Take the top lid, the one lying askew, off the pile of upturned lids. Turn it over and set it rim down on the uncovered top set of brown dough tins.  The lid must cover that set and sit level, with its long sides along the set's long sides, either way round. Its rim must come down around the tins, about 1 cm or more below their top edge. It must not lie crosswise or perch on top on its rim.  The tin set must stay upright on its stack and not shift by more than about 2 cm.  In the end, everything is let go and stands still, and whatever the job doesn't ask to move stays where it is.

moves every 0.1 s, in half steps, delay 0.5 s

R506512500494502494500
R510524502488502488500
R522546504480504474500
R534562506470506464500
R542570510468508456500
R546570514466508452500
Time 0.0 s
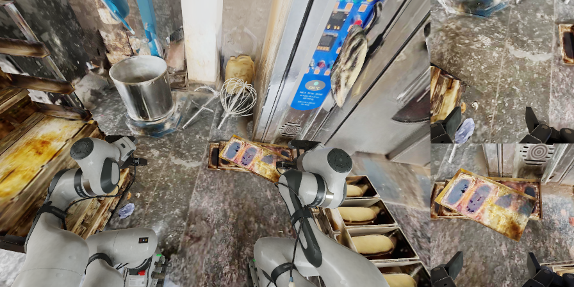C551 R588682361501588548600503493089e568633211 L408688365503590543600498497089e423633217

R546564522470504450500
R544556528472502448500
R538548538476498448500
R534544542478496448500
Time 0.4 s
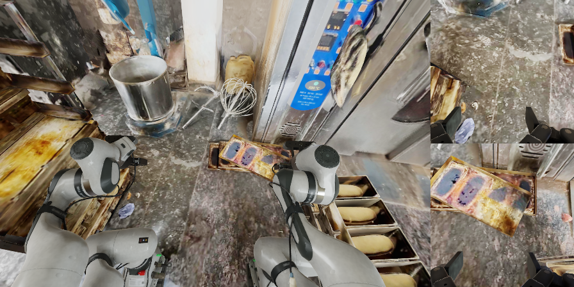C551 R589688360511591541599491493089e566629215 L408688365503590543600498497089e423633217

R526540552482492448500
R520538558486488448500
R508538566490482450500
R500538570492480452500
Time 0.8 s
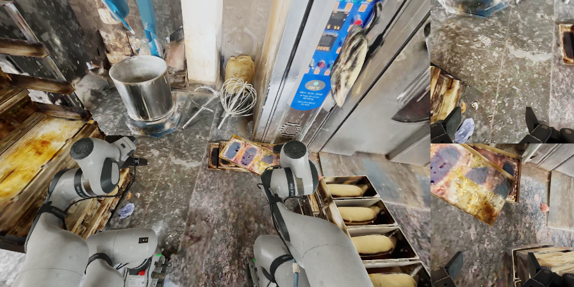C551 R595699361535590526594465495089e559621226 L408688365503590543600498497089e423633217

R486540576496474454500
R476542580498472456500
R462546584500468462500
R452550584502466466500
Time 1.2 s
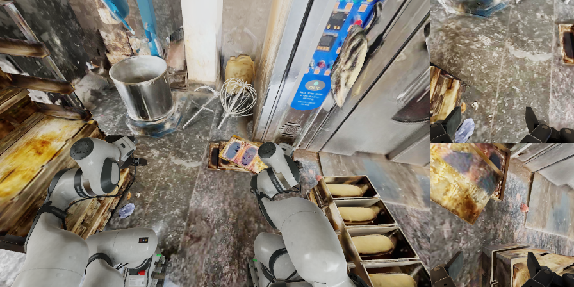C551 R598706366557580520581441504089e553614239 L408688365503590543600498497089e423633217

R460540570502472478500
R454542566504472484500
R450540564504472484500e536486592
R448538560504472484500e540488592
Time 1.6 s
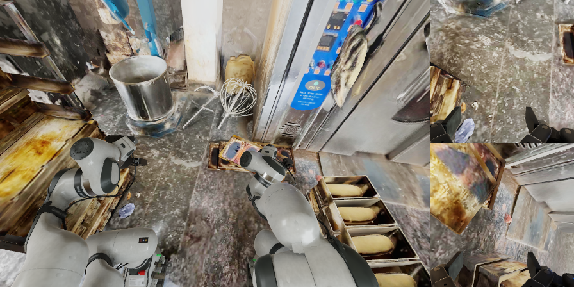C551 R596712374573563527561423516089e549611253 L408688365503590543600498497089e423633217

R440544556504472486500
R434548556506472488500
R430552556506470490500
R450540544504480494500
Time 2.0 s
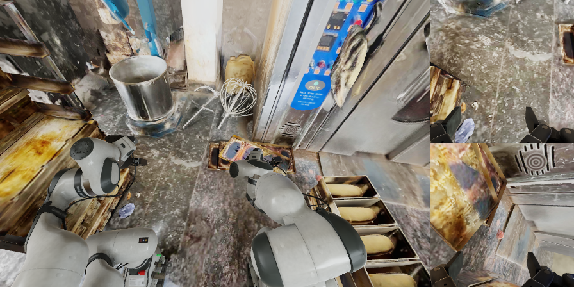C551 R589719383575553540547415525089e549609266 L408688365503590543600498497089e423633217

R448542538504480498500
R442544538504476498500
R434546538506474496500
R444540532506478498500
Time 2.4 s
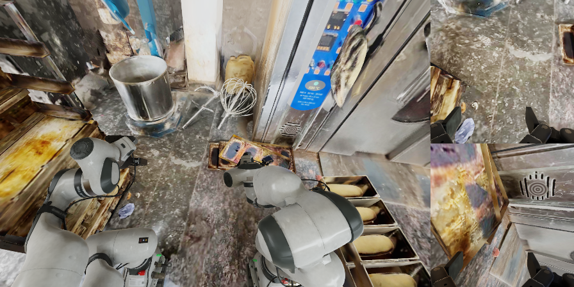C551 R580725389571546553535411530089e554607276 L408688365503590543600498497089e423633217

R446540526504482500500
R450534524504484502500
R452528522506484500500
R456522518506486500500
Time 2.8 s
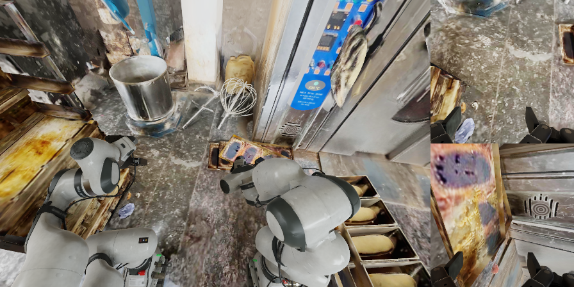C551 R572732393565544562528410534089e560608287 L408688365503590543600498497089e423633217

R462516516506488500500
R470512514506492500500
R474508514506492500500
R476506514506494500500
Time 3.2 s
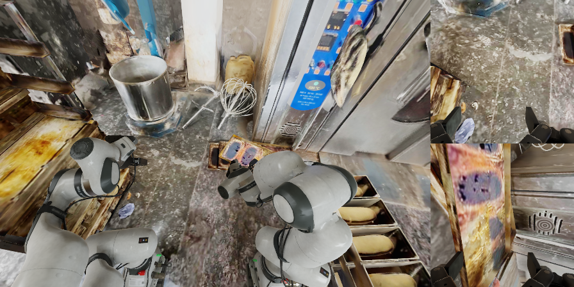C551 R565738395558544568524410537089e565610297 L408688365503590543600498497089e423633217

R478506514506494500500
R478504514506494500500
R482502514506494500500
R488500512506496500500
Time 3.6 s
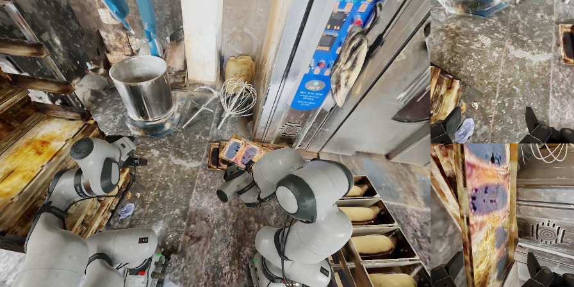C551 R560742396554544572523410538089e568611302 L408688365503590543600498497089e423633217

R494496512
R496494512
R496492512
R498492512
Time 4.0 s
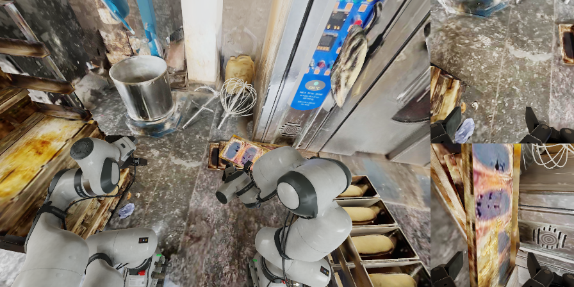C551 R557744396552544573522410538089e569612305 L408688365503590543600498497089e423633217

R498492512
R498492512
R498492512
R498492512
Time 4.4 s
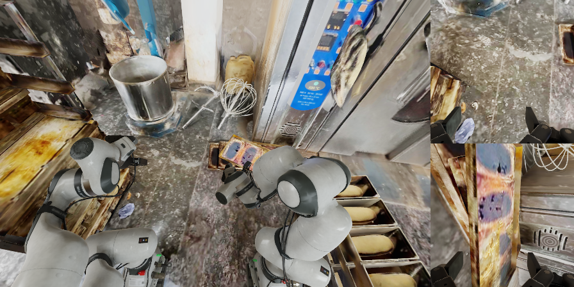C551 R556744396551544574522410539089e569613306 L408688365503590543600498497089e423633217

R498496510
R498498506
hold
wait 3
R500510502504500498500
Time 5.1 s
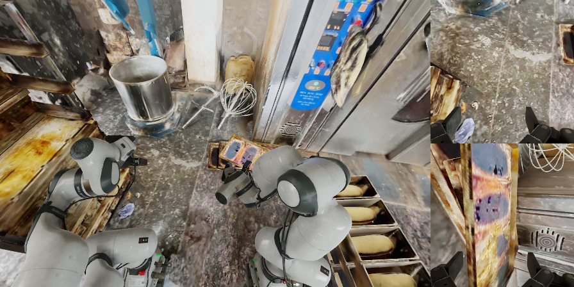C551 R556743397551542575521409537089e570613306 L408688365503590543600498497089e423633217

R500522502508500494500
R500546500516500490487
R498570498522500488487
R498586496524500486479
R496594498524502486490
R502584510522502486478
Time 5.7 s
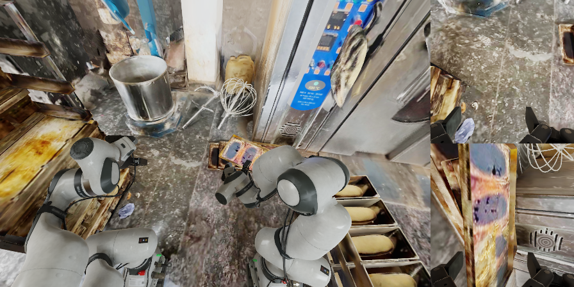C551 R556743398551540576520408535089e570614308 L408688365503590543600498497089e423633217

R506570520520504488487
R508548522516504492488
R512528526510504494493
R512512528506504496495
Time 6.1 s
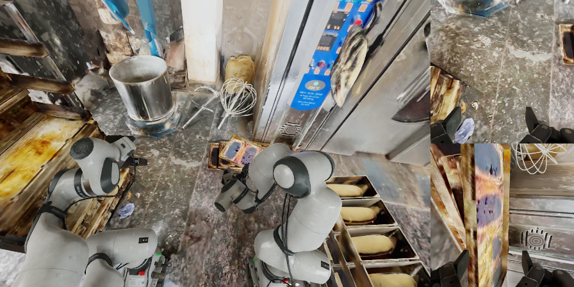C551 R557749398553525581512403522072e571624323 L408688365503590543600498497089e423633217

R514502526
R514496524504502498500
R510496518
R510498516
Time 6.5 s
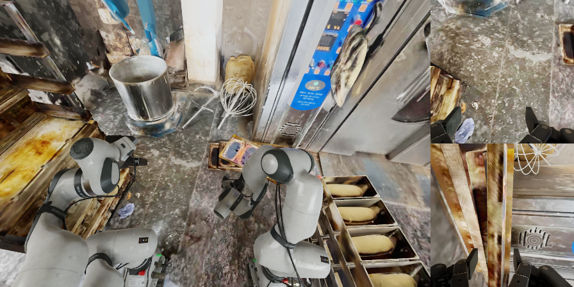C551 R557759400554513583506401512053e568639338 L408688365503590543600498497089e423633217

R510498516502500498500
R510500514
R508500510
R504500506
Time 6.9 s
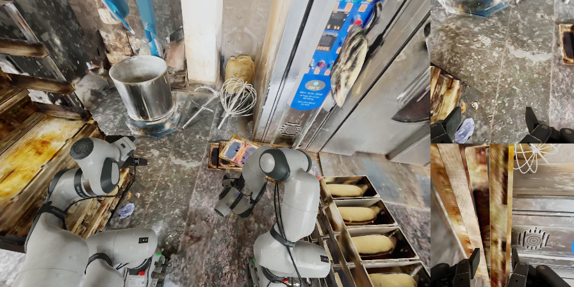C551 R559760403555510583505401509049e568643340 L408688365503590543600498497089e423633217

R502498504
hold
hold
hold
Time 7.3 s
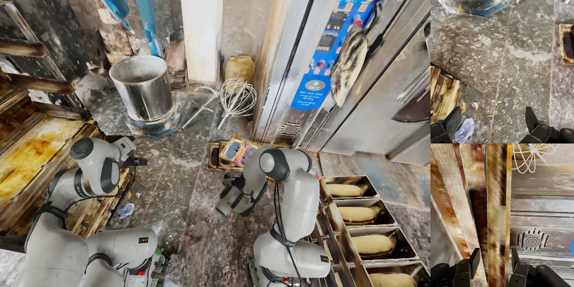C551 R560760405555509583505400508049e569643341 L408688365503590543600498497089e423633217

hold
R502498500498502498460
R502498500498502498460
R502498500498502498460
R502500500498502498464
R502500498498502498474
R502502498498502500478
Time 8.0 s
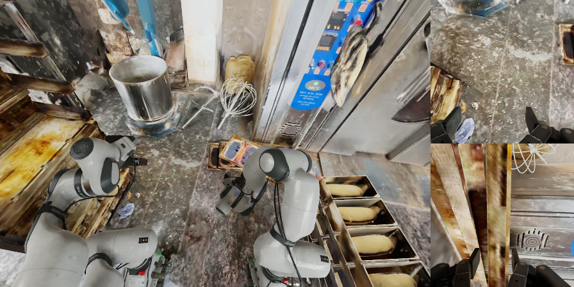C551 R560760406555509583505400507047e569644341 L408688365503590543600498497089e423633217

R502502498498502500478
R502502498498502500478
R502502498
R502502498
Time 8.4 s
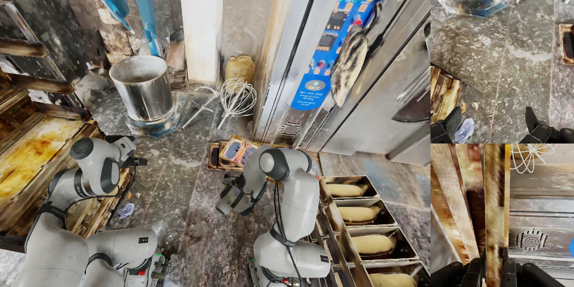C551 R560759406555508583505400507023e569643341 L408688365503590543600498497089e423633217

R502502498
R502502498
R502488500492502502490
R500474500488502504490
R498444502478500510490
R496414504470500516490
R496374502462498520490
R498340498458494522490
R504362490470492510490
R508344484474490506490
R510334480474492504490
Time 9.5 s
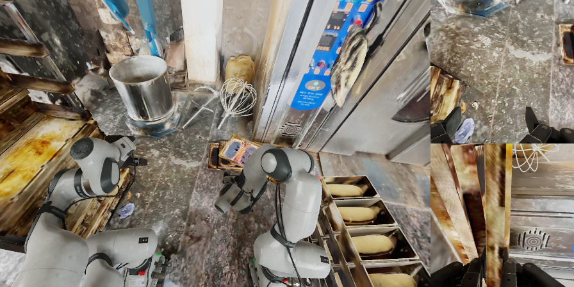C551 R559758407556514582508401512023e570639337 L408688365503590543600498497089e423633217

R512362484482494500490
R512338488486494500490
R512326484486496500490
R514358486490498498490
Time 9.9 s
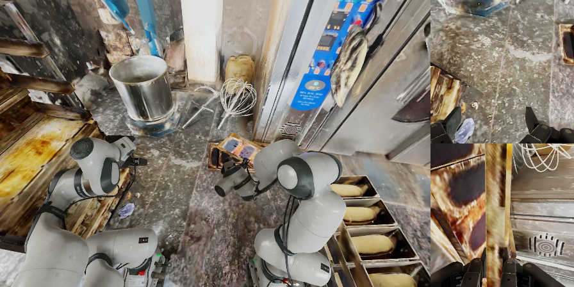C551 R556744409552540575524409533023e573619315 L408688365503590543600498497089e423633217

R516344486494500498490e430500338
R518378486e454504378
R512366478492500500490
R508350472486502504490
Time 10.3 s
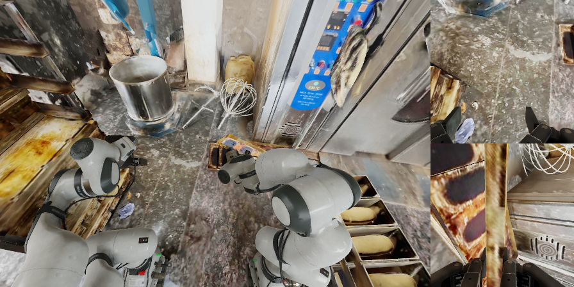C551 R555729407547557568531418548023e563608291 L408688365503590543600498497089e423633217

R504326468480504508490
R506352474490502502490
R504346470488504502490
R504348464484506506490
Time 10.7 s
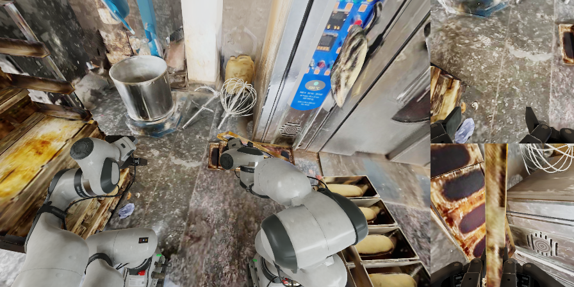C551 R554713406545564562535423554023e555607273 L408688365503590543600498497089e423633217

R506336456476510510490
R504320454474512514490
R504360468484508508490
R502362464482510512490
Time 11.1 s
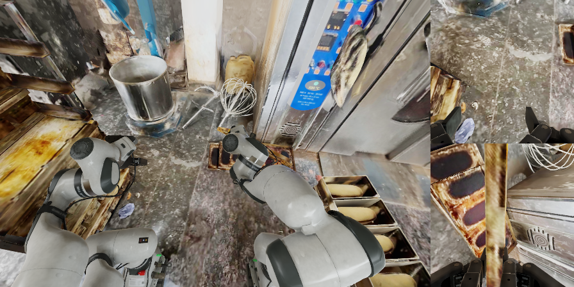C551 R553696403542573554541432561023e556608260 L408688365503590543600498497089e423633217

R502364458476512516490
R518352444470520520490
R532340442470524524490
R556346444472530526490
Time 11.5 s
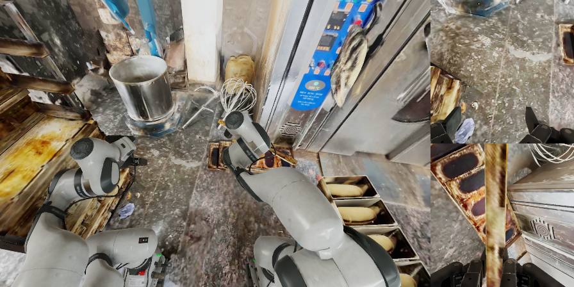C551 R553676397539582542549443565023e559608254 L408688365503590543600498497089e423633217

R576358444474534528490
R596374446476538526490
R608384446478540526490
R602400452482536522490
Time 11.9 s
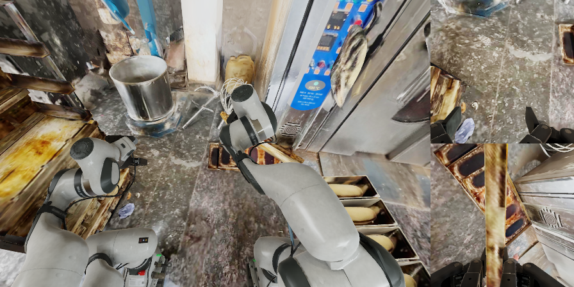C551 R553659388534590528560456567023e561608253 L408688365503590543600498497089e423633217

R590414456486532520490
R580426460490528518490
R556442472494520512490
R558446468494518512490
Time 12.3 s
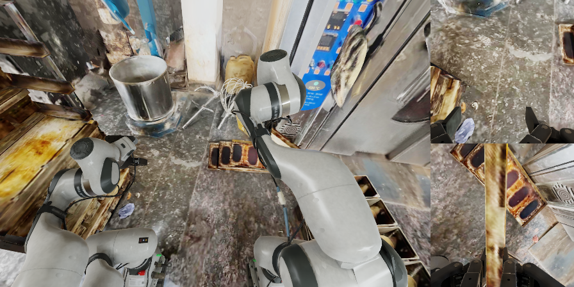C551 R563641377524597511576474560023e562607257 L408688365503590543600498497089e423633217

R562448464494520512490
R572444454494522514490
R562452464496518512490
R564454460496518512490
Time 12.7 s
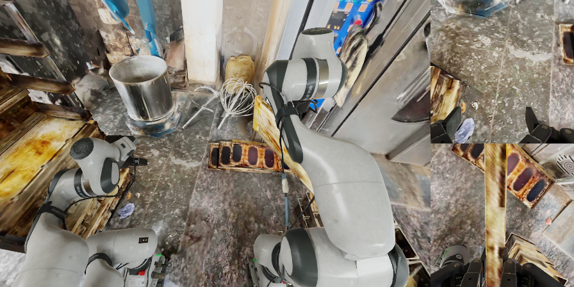C551 R577631370514599500587487547023e564606261 L408688365503590543600498497089e423633217

R564456456496518514490
R570456448496520516490
R560462458496518512490
R560466452498516512490
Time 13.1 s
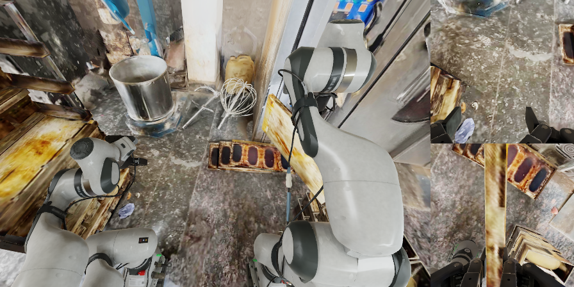C551 R585626364508600496592494539023e566606263 L408688365503590543600498497089e423633217

R558472446496514514490
R562474434496516516490
R552476446498512512490
R550480440498512512490
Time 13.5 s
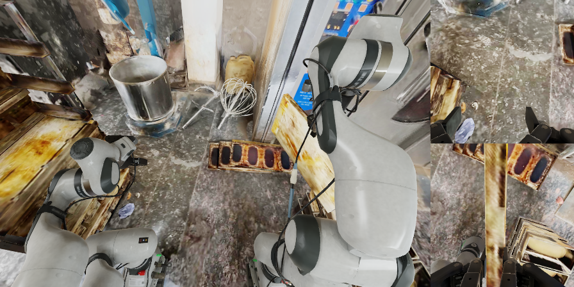C551 R594622357501600493595502530023e567606264 L408688365503590543600498497089e423633217

R548482434498512512490
R550484422498512514490
R540484434500510512490
R540484428502510512490
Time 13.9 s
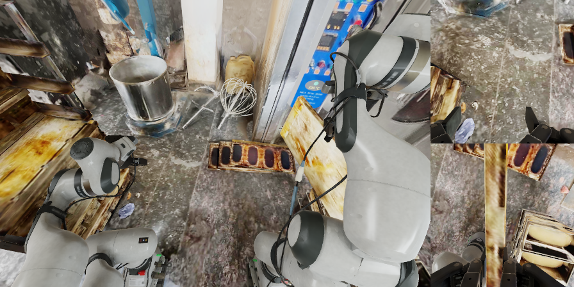C551 R603621349493599491597509523023e569606264 L408688365503590543600498497089e423633217

R538486424502510512490
R540488414500510514490
R530490426500508510490
R530494424502508510490
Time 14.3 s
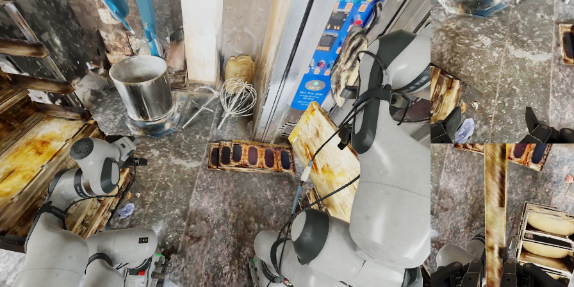C551 R611620341487599489597515517023e570606263 L408688365503590543600498497089e423633217

R530498420502508510490
R534502410500508510490
R526502422500508508490
R526506416500506508490
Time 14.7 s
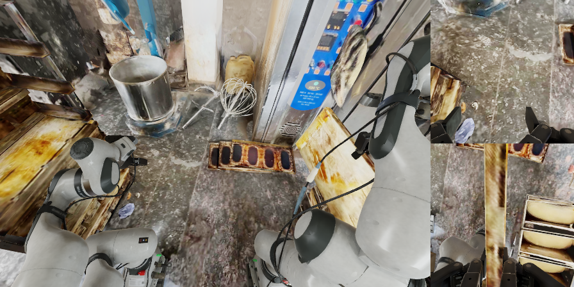C551 R617620331480597490597521513023e570606261 L408688365503590543600498497089e423633217

R528510412498506506490
R530514404498506506490
R526512414496504506490e500506468
R520512420496504504490e498506468
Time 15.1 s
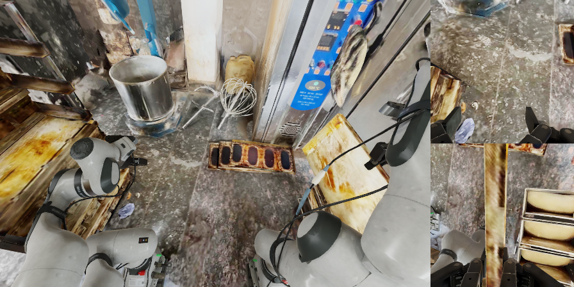C551 R623621321475596491596526509023e571607259 L408688365503590543600498497089e423633217

R514510430496502504490
R510508438
R508506446
R506504452
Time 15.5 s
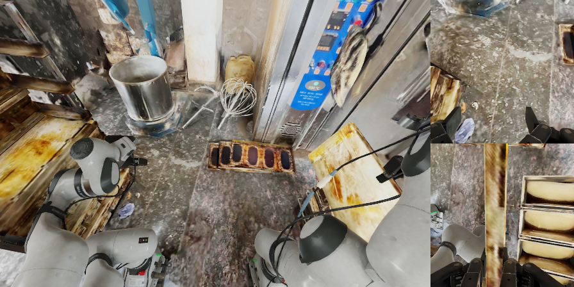C551 R628623311470595493595530507023e571607256 L408688365503590543600498497089e423633217

R504502456498500500490
R502502460
R502502462
R502502462
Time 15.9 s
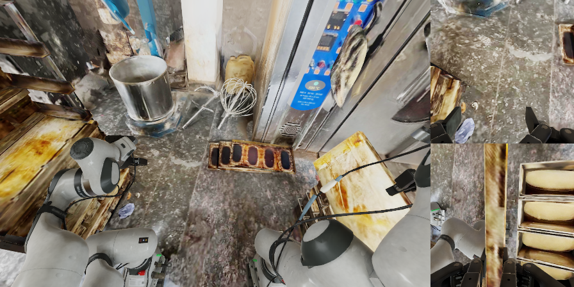C551 R631625303467594493594533505023e571608253 L408688365503590543600498497089e423633217

R502502462496500500490
R502500466
R500498472
R498496476
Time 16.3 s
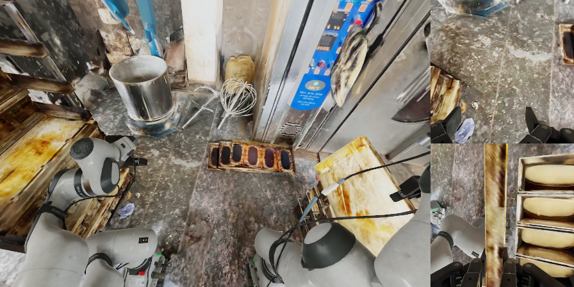C551 R633626299466594494594534505023e571608252 L408688365503590543600498497089e423633217

R496494478
R496494478
R496494482
R496494488
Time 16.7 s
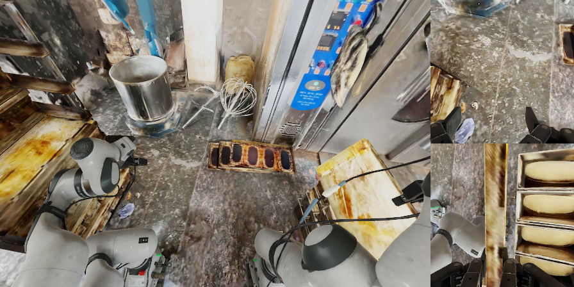C551 R633627297466594494594535505023e571608251 L408688365503590543600498497089e423633217

R496496492
R498498494
R498498494
R498498494
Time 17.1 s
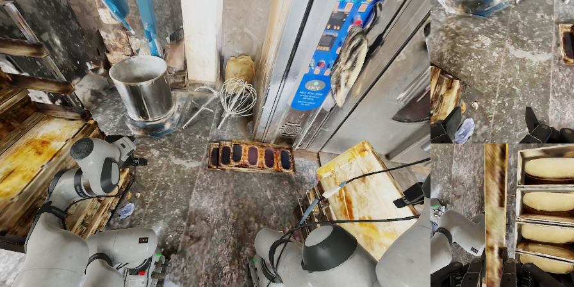C551 R633627295466594493594535504023e570608250 L408688365503590543600498497089e423633217

R492510500496498502490
R486522504494498504490
R496544506494498508490
R508562508494498512490
R526572510496498514490
R546578512500500518490
R562574514500502522490
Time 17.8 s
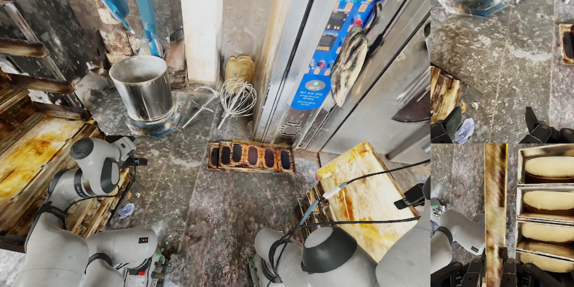C551 R633627295466594492594535504023e570609250 L408688365503590543600498497089e423633217

R572568518500502526490
R576554524500502528490
R580542528500502530490
R582530528500502530490
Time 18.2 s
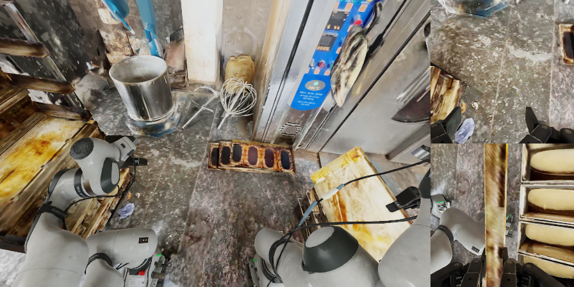C551 R633635295459591489591541505023e571608251 L408688365503590543600498497089e423633217

R582522526500504532490
R576516522498502534490
R572516516496504536490
R568518510494502536490
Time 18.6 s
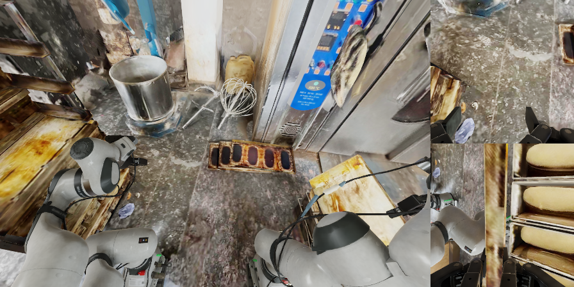C551 R642646294448585488585553505023e578607258 L408688365503590543600498497089e423633217

R566522506496502534490
R562524504496502532490
R556524502498502530490
R548520500500502524490
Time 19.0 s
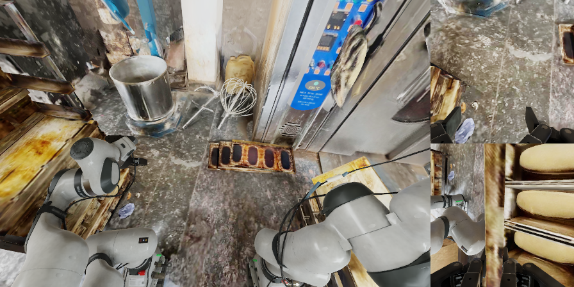C551 R652652297437576488576564506023e590609276 L408688365503590543600498497089e423633217

R544516498500504518490
R540514498502504514490
R536512496502504510490
R534512496502504510490
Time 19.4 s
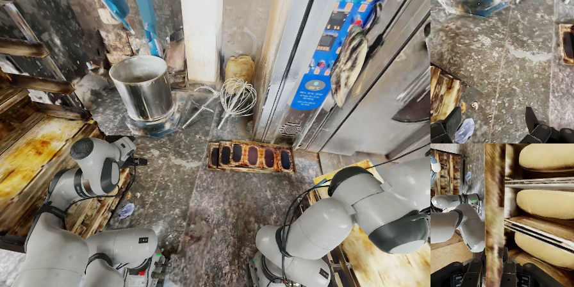C551 R658657297425564486565576503023e604616292 L408688365503590543600498497089e423633217

R530510496502504506490
R530512496502504506490
R530514496502504508490
R530514496502504508490
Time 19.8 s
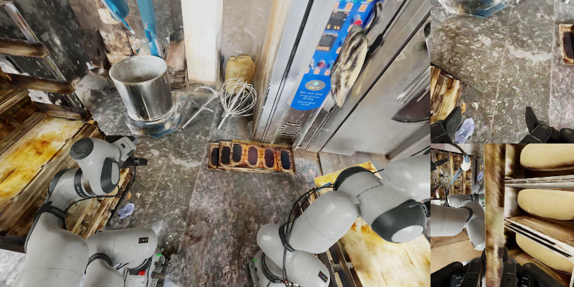C551 R662659297418556485556583503023e614623298 L408688365503590543600498497089e423633217

R526512496502504506490
R522510496
R520508496
R518506496
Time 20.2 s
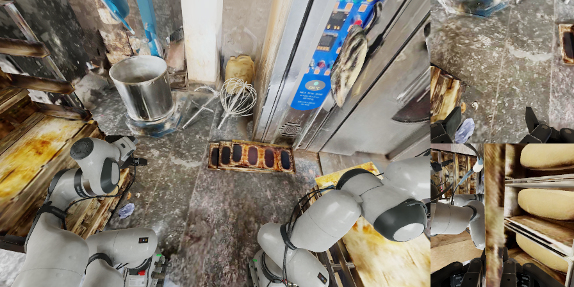C551 R664660297416552485552585503023e618627299 L408688365503590543600498497089e423633217

R518506494
R516506494
R516506494
R516508494
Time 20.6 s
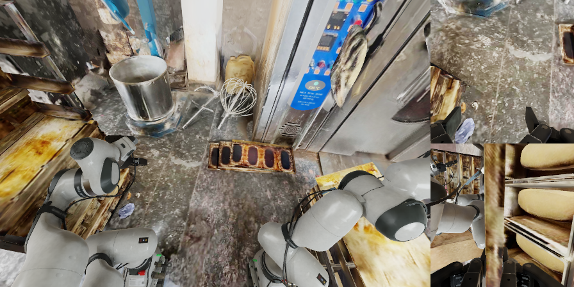C551 R665661297414549485549587502023e621630299 L408688365503590543600498497089e423633217

R516508494
R516508494
R516508494
R516508494
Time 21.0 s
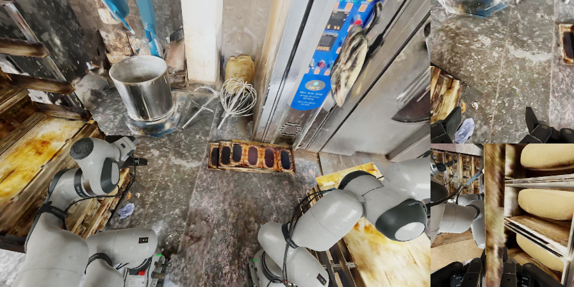C551 R666661297414549485549587502023e622630299 L408688365503590543600498497089e423633217

R516508494
R516508494
R514508494
R512508496
R508508498
R506506502
R506506502
R506506502
R506506502
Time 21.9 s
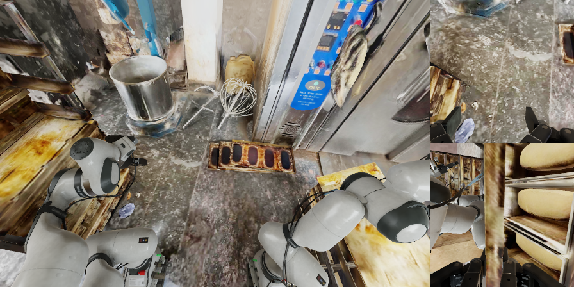C551 R667661297414549487549587502023e623631298 L408688365503590543600498497089e423633217

R506506502
R506506502
R506506502
R506506502
R516516504500500494490
R528528506500500492490
R542542506500500490490
R552556504500500488490
R558562502498502486490
R562566502500500484490
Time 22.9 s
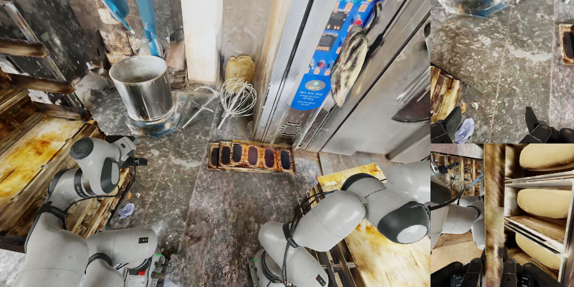C551 R667661297413549487549587502023e624632298 L408688365503590543600498497089e423633217

R564566500500500482490
R562564500498500482490
R558560500498500482474
R552556500496500484473
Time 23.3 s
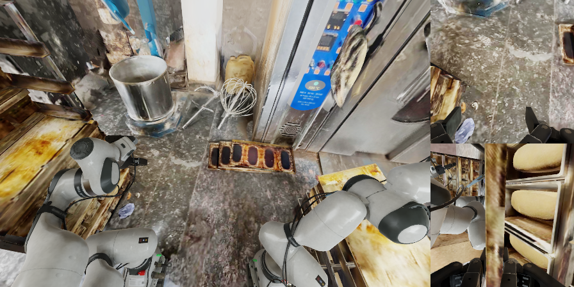C551 R670665297414549488549587503024e627635298 L408688365503590543600498497089e423633217

R546552498496500484472
R542548498496500484490
R538546498496500484490
R534542498496500486490
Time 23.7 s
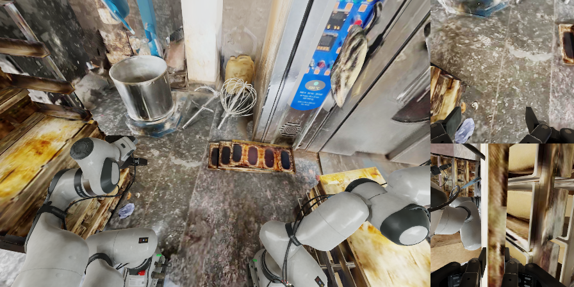C551 R675672298415551489551586504028e630639298 L408688365503590543600498497089e423633217

R530542498496502486490
R526542498496502488490
R522544496496502490490
R518546496498502490490
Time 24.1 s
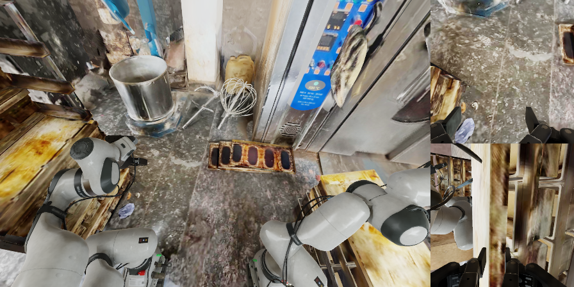C551 R678677298415552488552585504029e633642298 L408688365503590543600498497089e423633217

R516540496498502490490
R514538496498502490490
R510536498498502492490
R508534498496502492490
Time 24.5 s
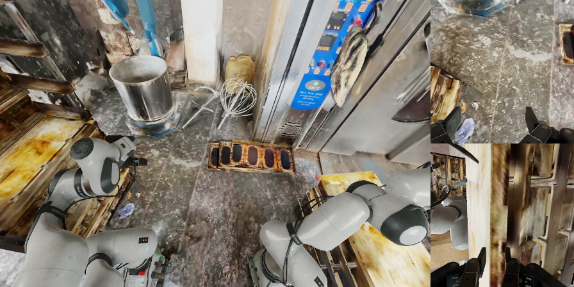C551 R680680298416552488552585504030e633643298 L408688365503590543600498497089e423633217

R506534498496502492490
R504534498496502492490
R504532498496502492490
R502528498496502494490
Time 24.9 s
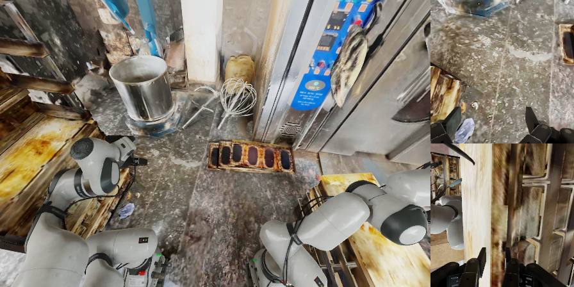C551 R681683298416553488552585504030e633643299 L408688365503590543600498497089e423633217

R502526498496502494490
R502526498496502494490
R502526498496502494490
R502526498496502494490
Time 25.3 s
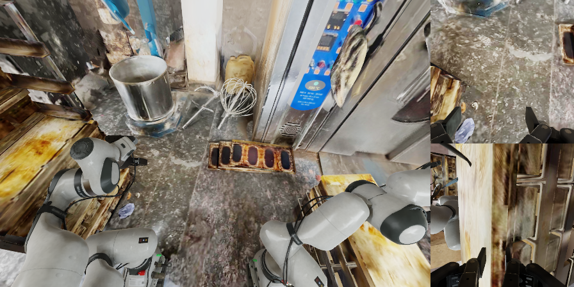C551 R681685298416553488553585504030e633643299 L408688365503590543600498497089e423633217

R502526498496502494490
R502526498496502494490
R502526498496502494490
R502526498496502494490
R506516498498502494540
R510506500500500496540
R516500500500500492540
R514490500500500492537
R512476500500502486527
R512464500500502482518
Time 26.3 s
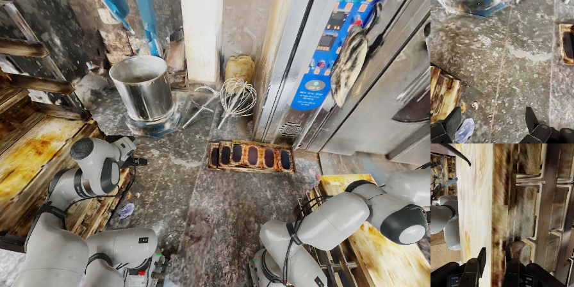C551 R681685298416553488553585504030e633643299 L408688365503590543600498497089e423633217

R506446502500504478509
R498428502500504474500
R490416500502504472500
R484410500502504472500
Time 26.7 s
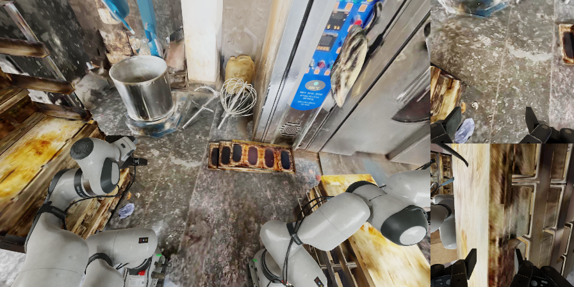C551 R684685298419557487556582506062e634643298 L408688365503590543600498497089e423633217

R478422500500504476500
R474436498498504480500
R474464494498504490500
R474488492
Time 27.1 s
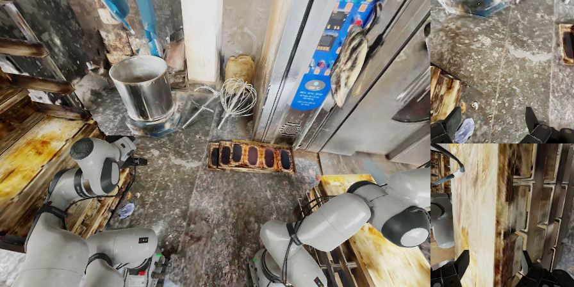C551 R687679298426566487565575507075e632640297 L408688365503590543600498497089e423633217

R476504488496504504500
R478510488494504504500
R478510488494504504500
R478506490494504504500
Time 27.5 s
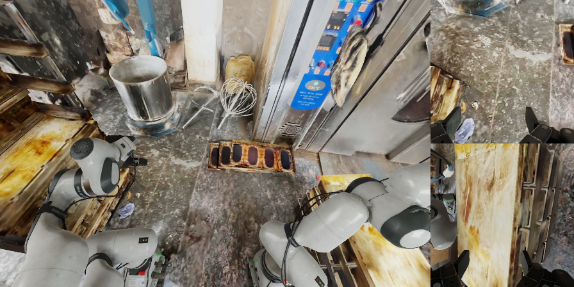C551 R688667299436576489576565508075e626633296 L408688365503590543600498497089e423633217

R478504490494502504500
R478502488496502504500
R478502488496502504500
R478502488496502504500
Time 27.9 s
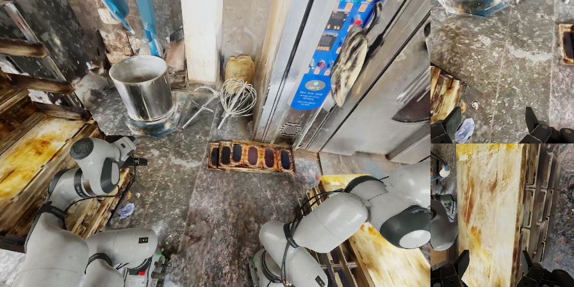C551 R687665299437577490577564508075e625631295 L408688365503590543600498497089e423633217

R478502488496502504500
R478502488496502504500
R480504490
R482506492
R486508494
R488512494500504506500
R490514492498504506500
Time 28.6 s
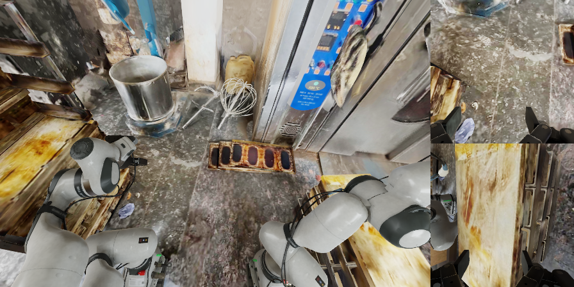C551 R687665299437577489577564507075e624631296 L408688365503590543600498497089e423633217

R492514494498504506500
R492512494
R492512494
R494512494
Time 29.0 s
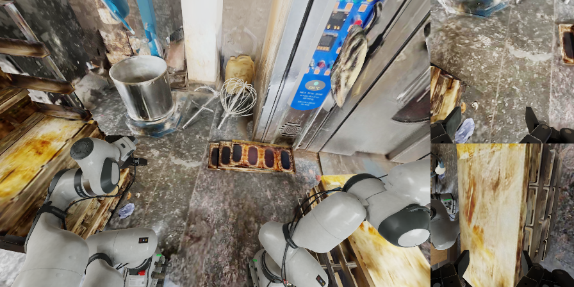C551 R685664299438577488577563507075e622629296 L408688365503590543600498497089e423633217

R494512494
R494512494
R494512494
R494512494
R494510496
R496508498
R498504498
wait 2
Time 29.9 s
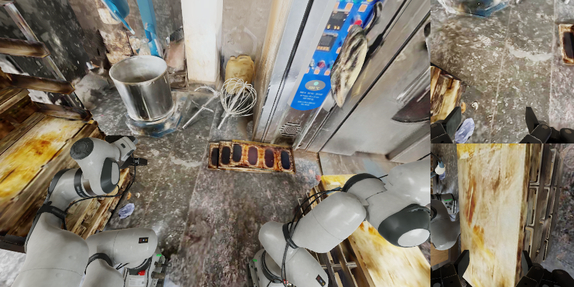C551 R685665298437577489577564506075e622629296 L408688365503590543600498497089e423633217

hold
hold
hold
hold
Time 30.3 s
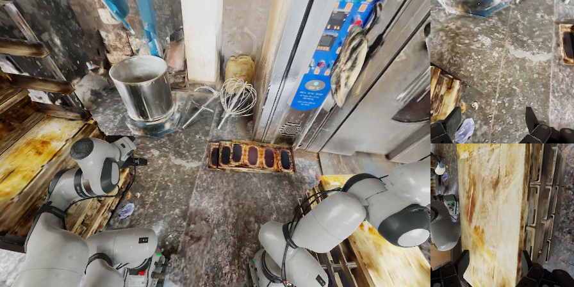C551 R684666298435576489576565505075e622629296 L408688365503590543600498497089e423633217

hold
hold
hold
hold
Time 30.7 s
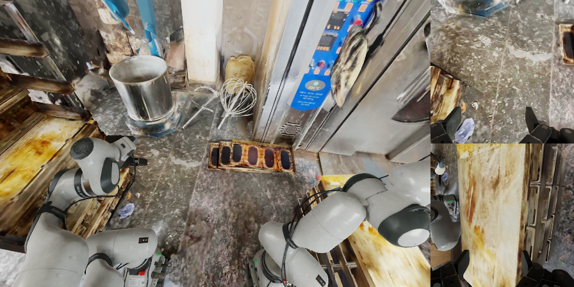C551 R684666298435576489575565505075e622629296 L408688365503590543600498497089e423633217

hold
hold
hold
hold
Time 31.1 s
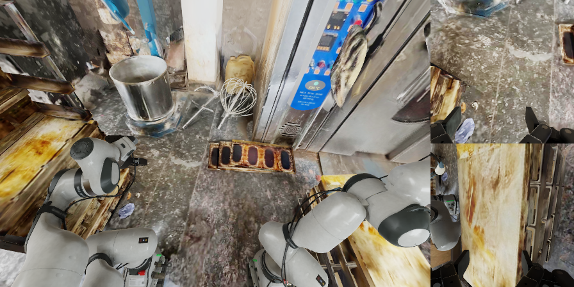C551 R684666298435576489576565505075e622629296 L408688365503590543600498497089e423633217

done
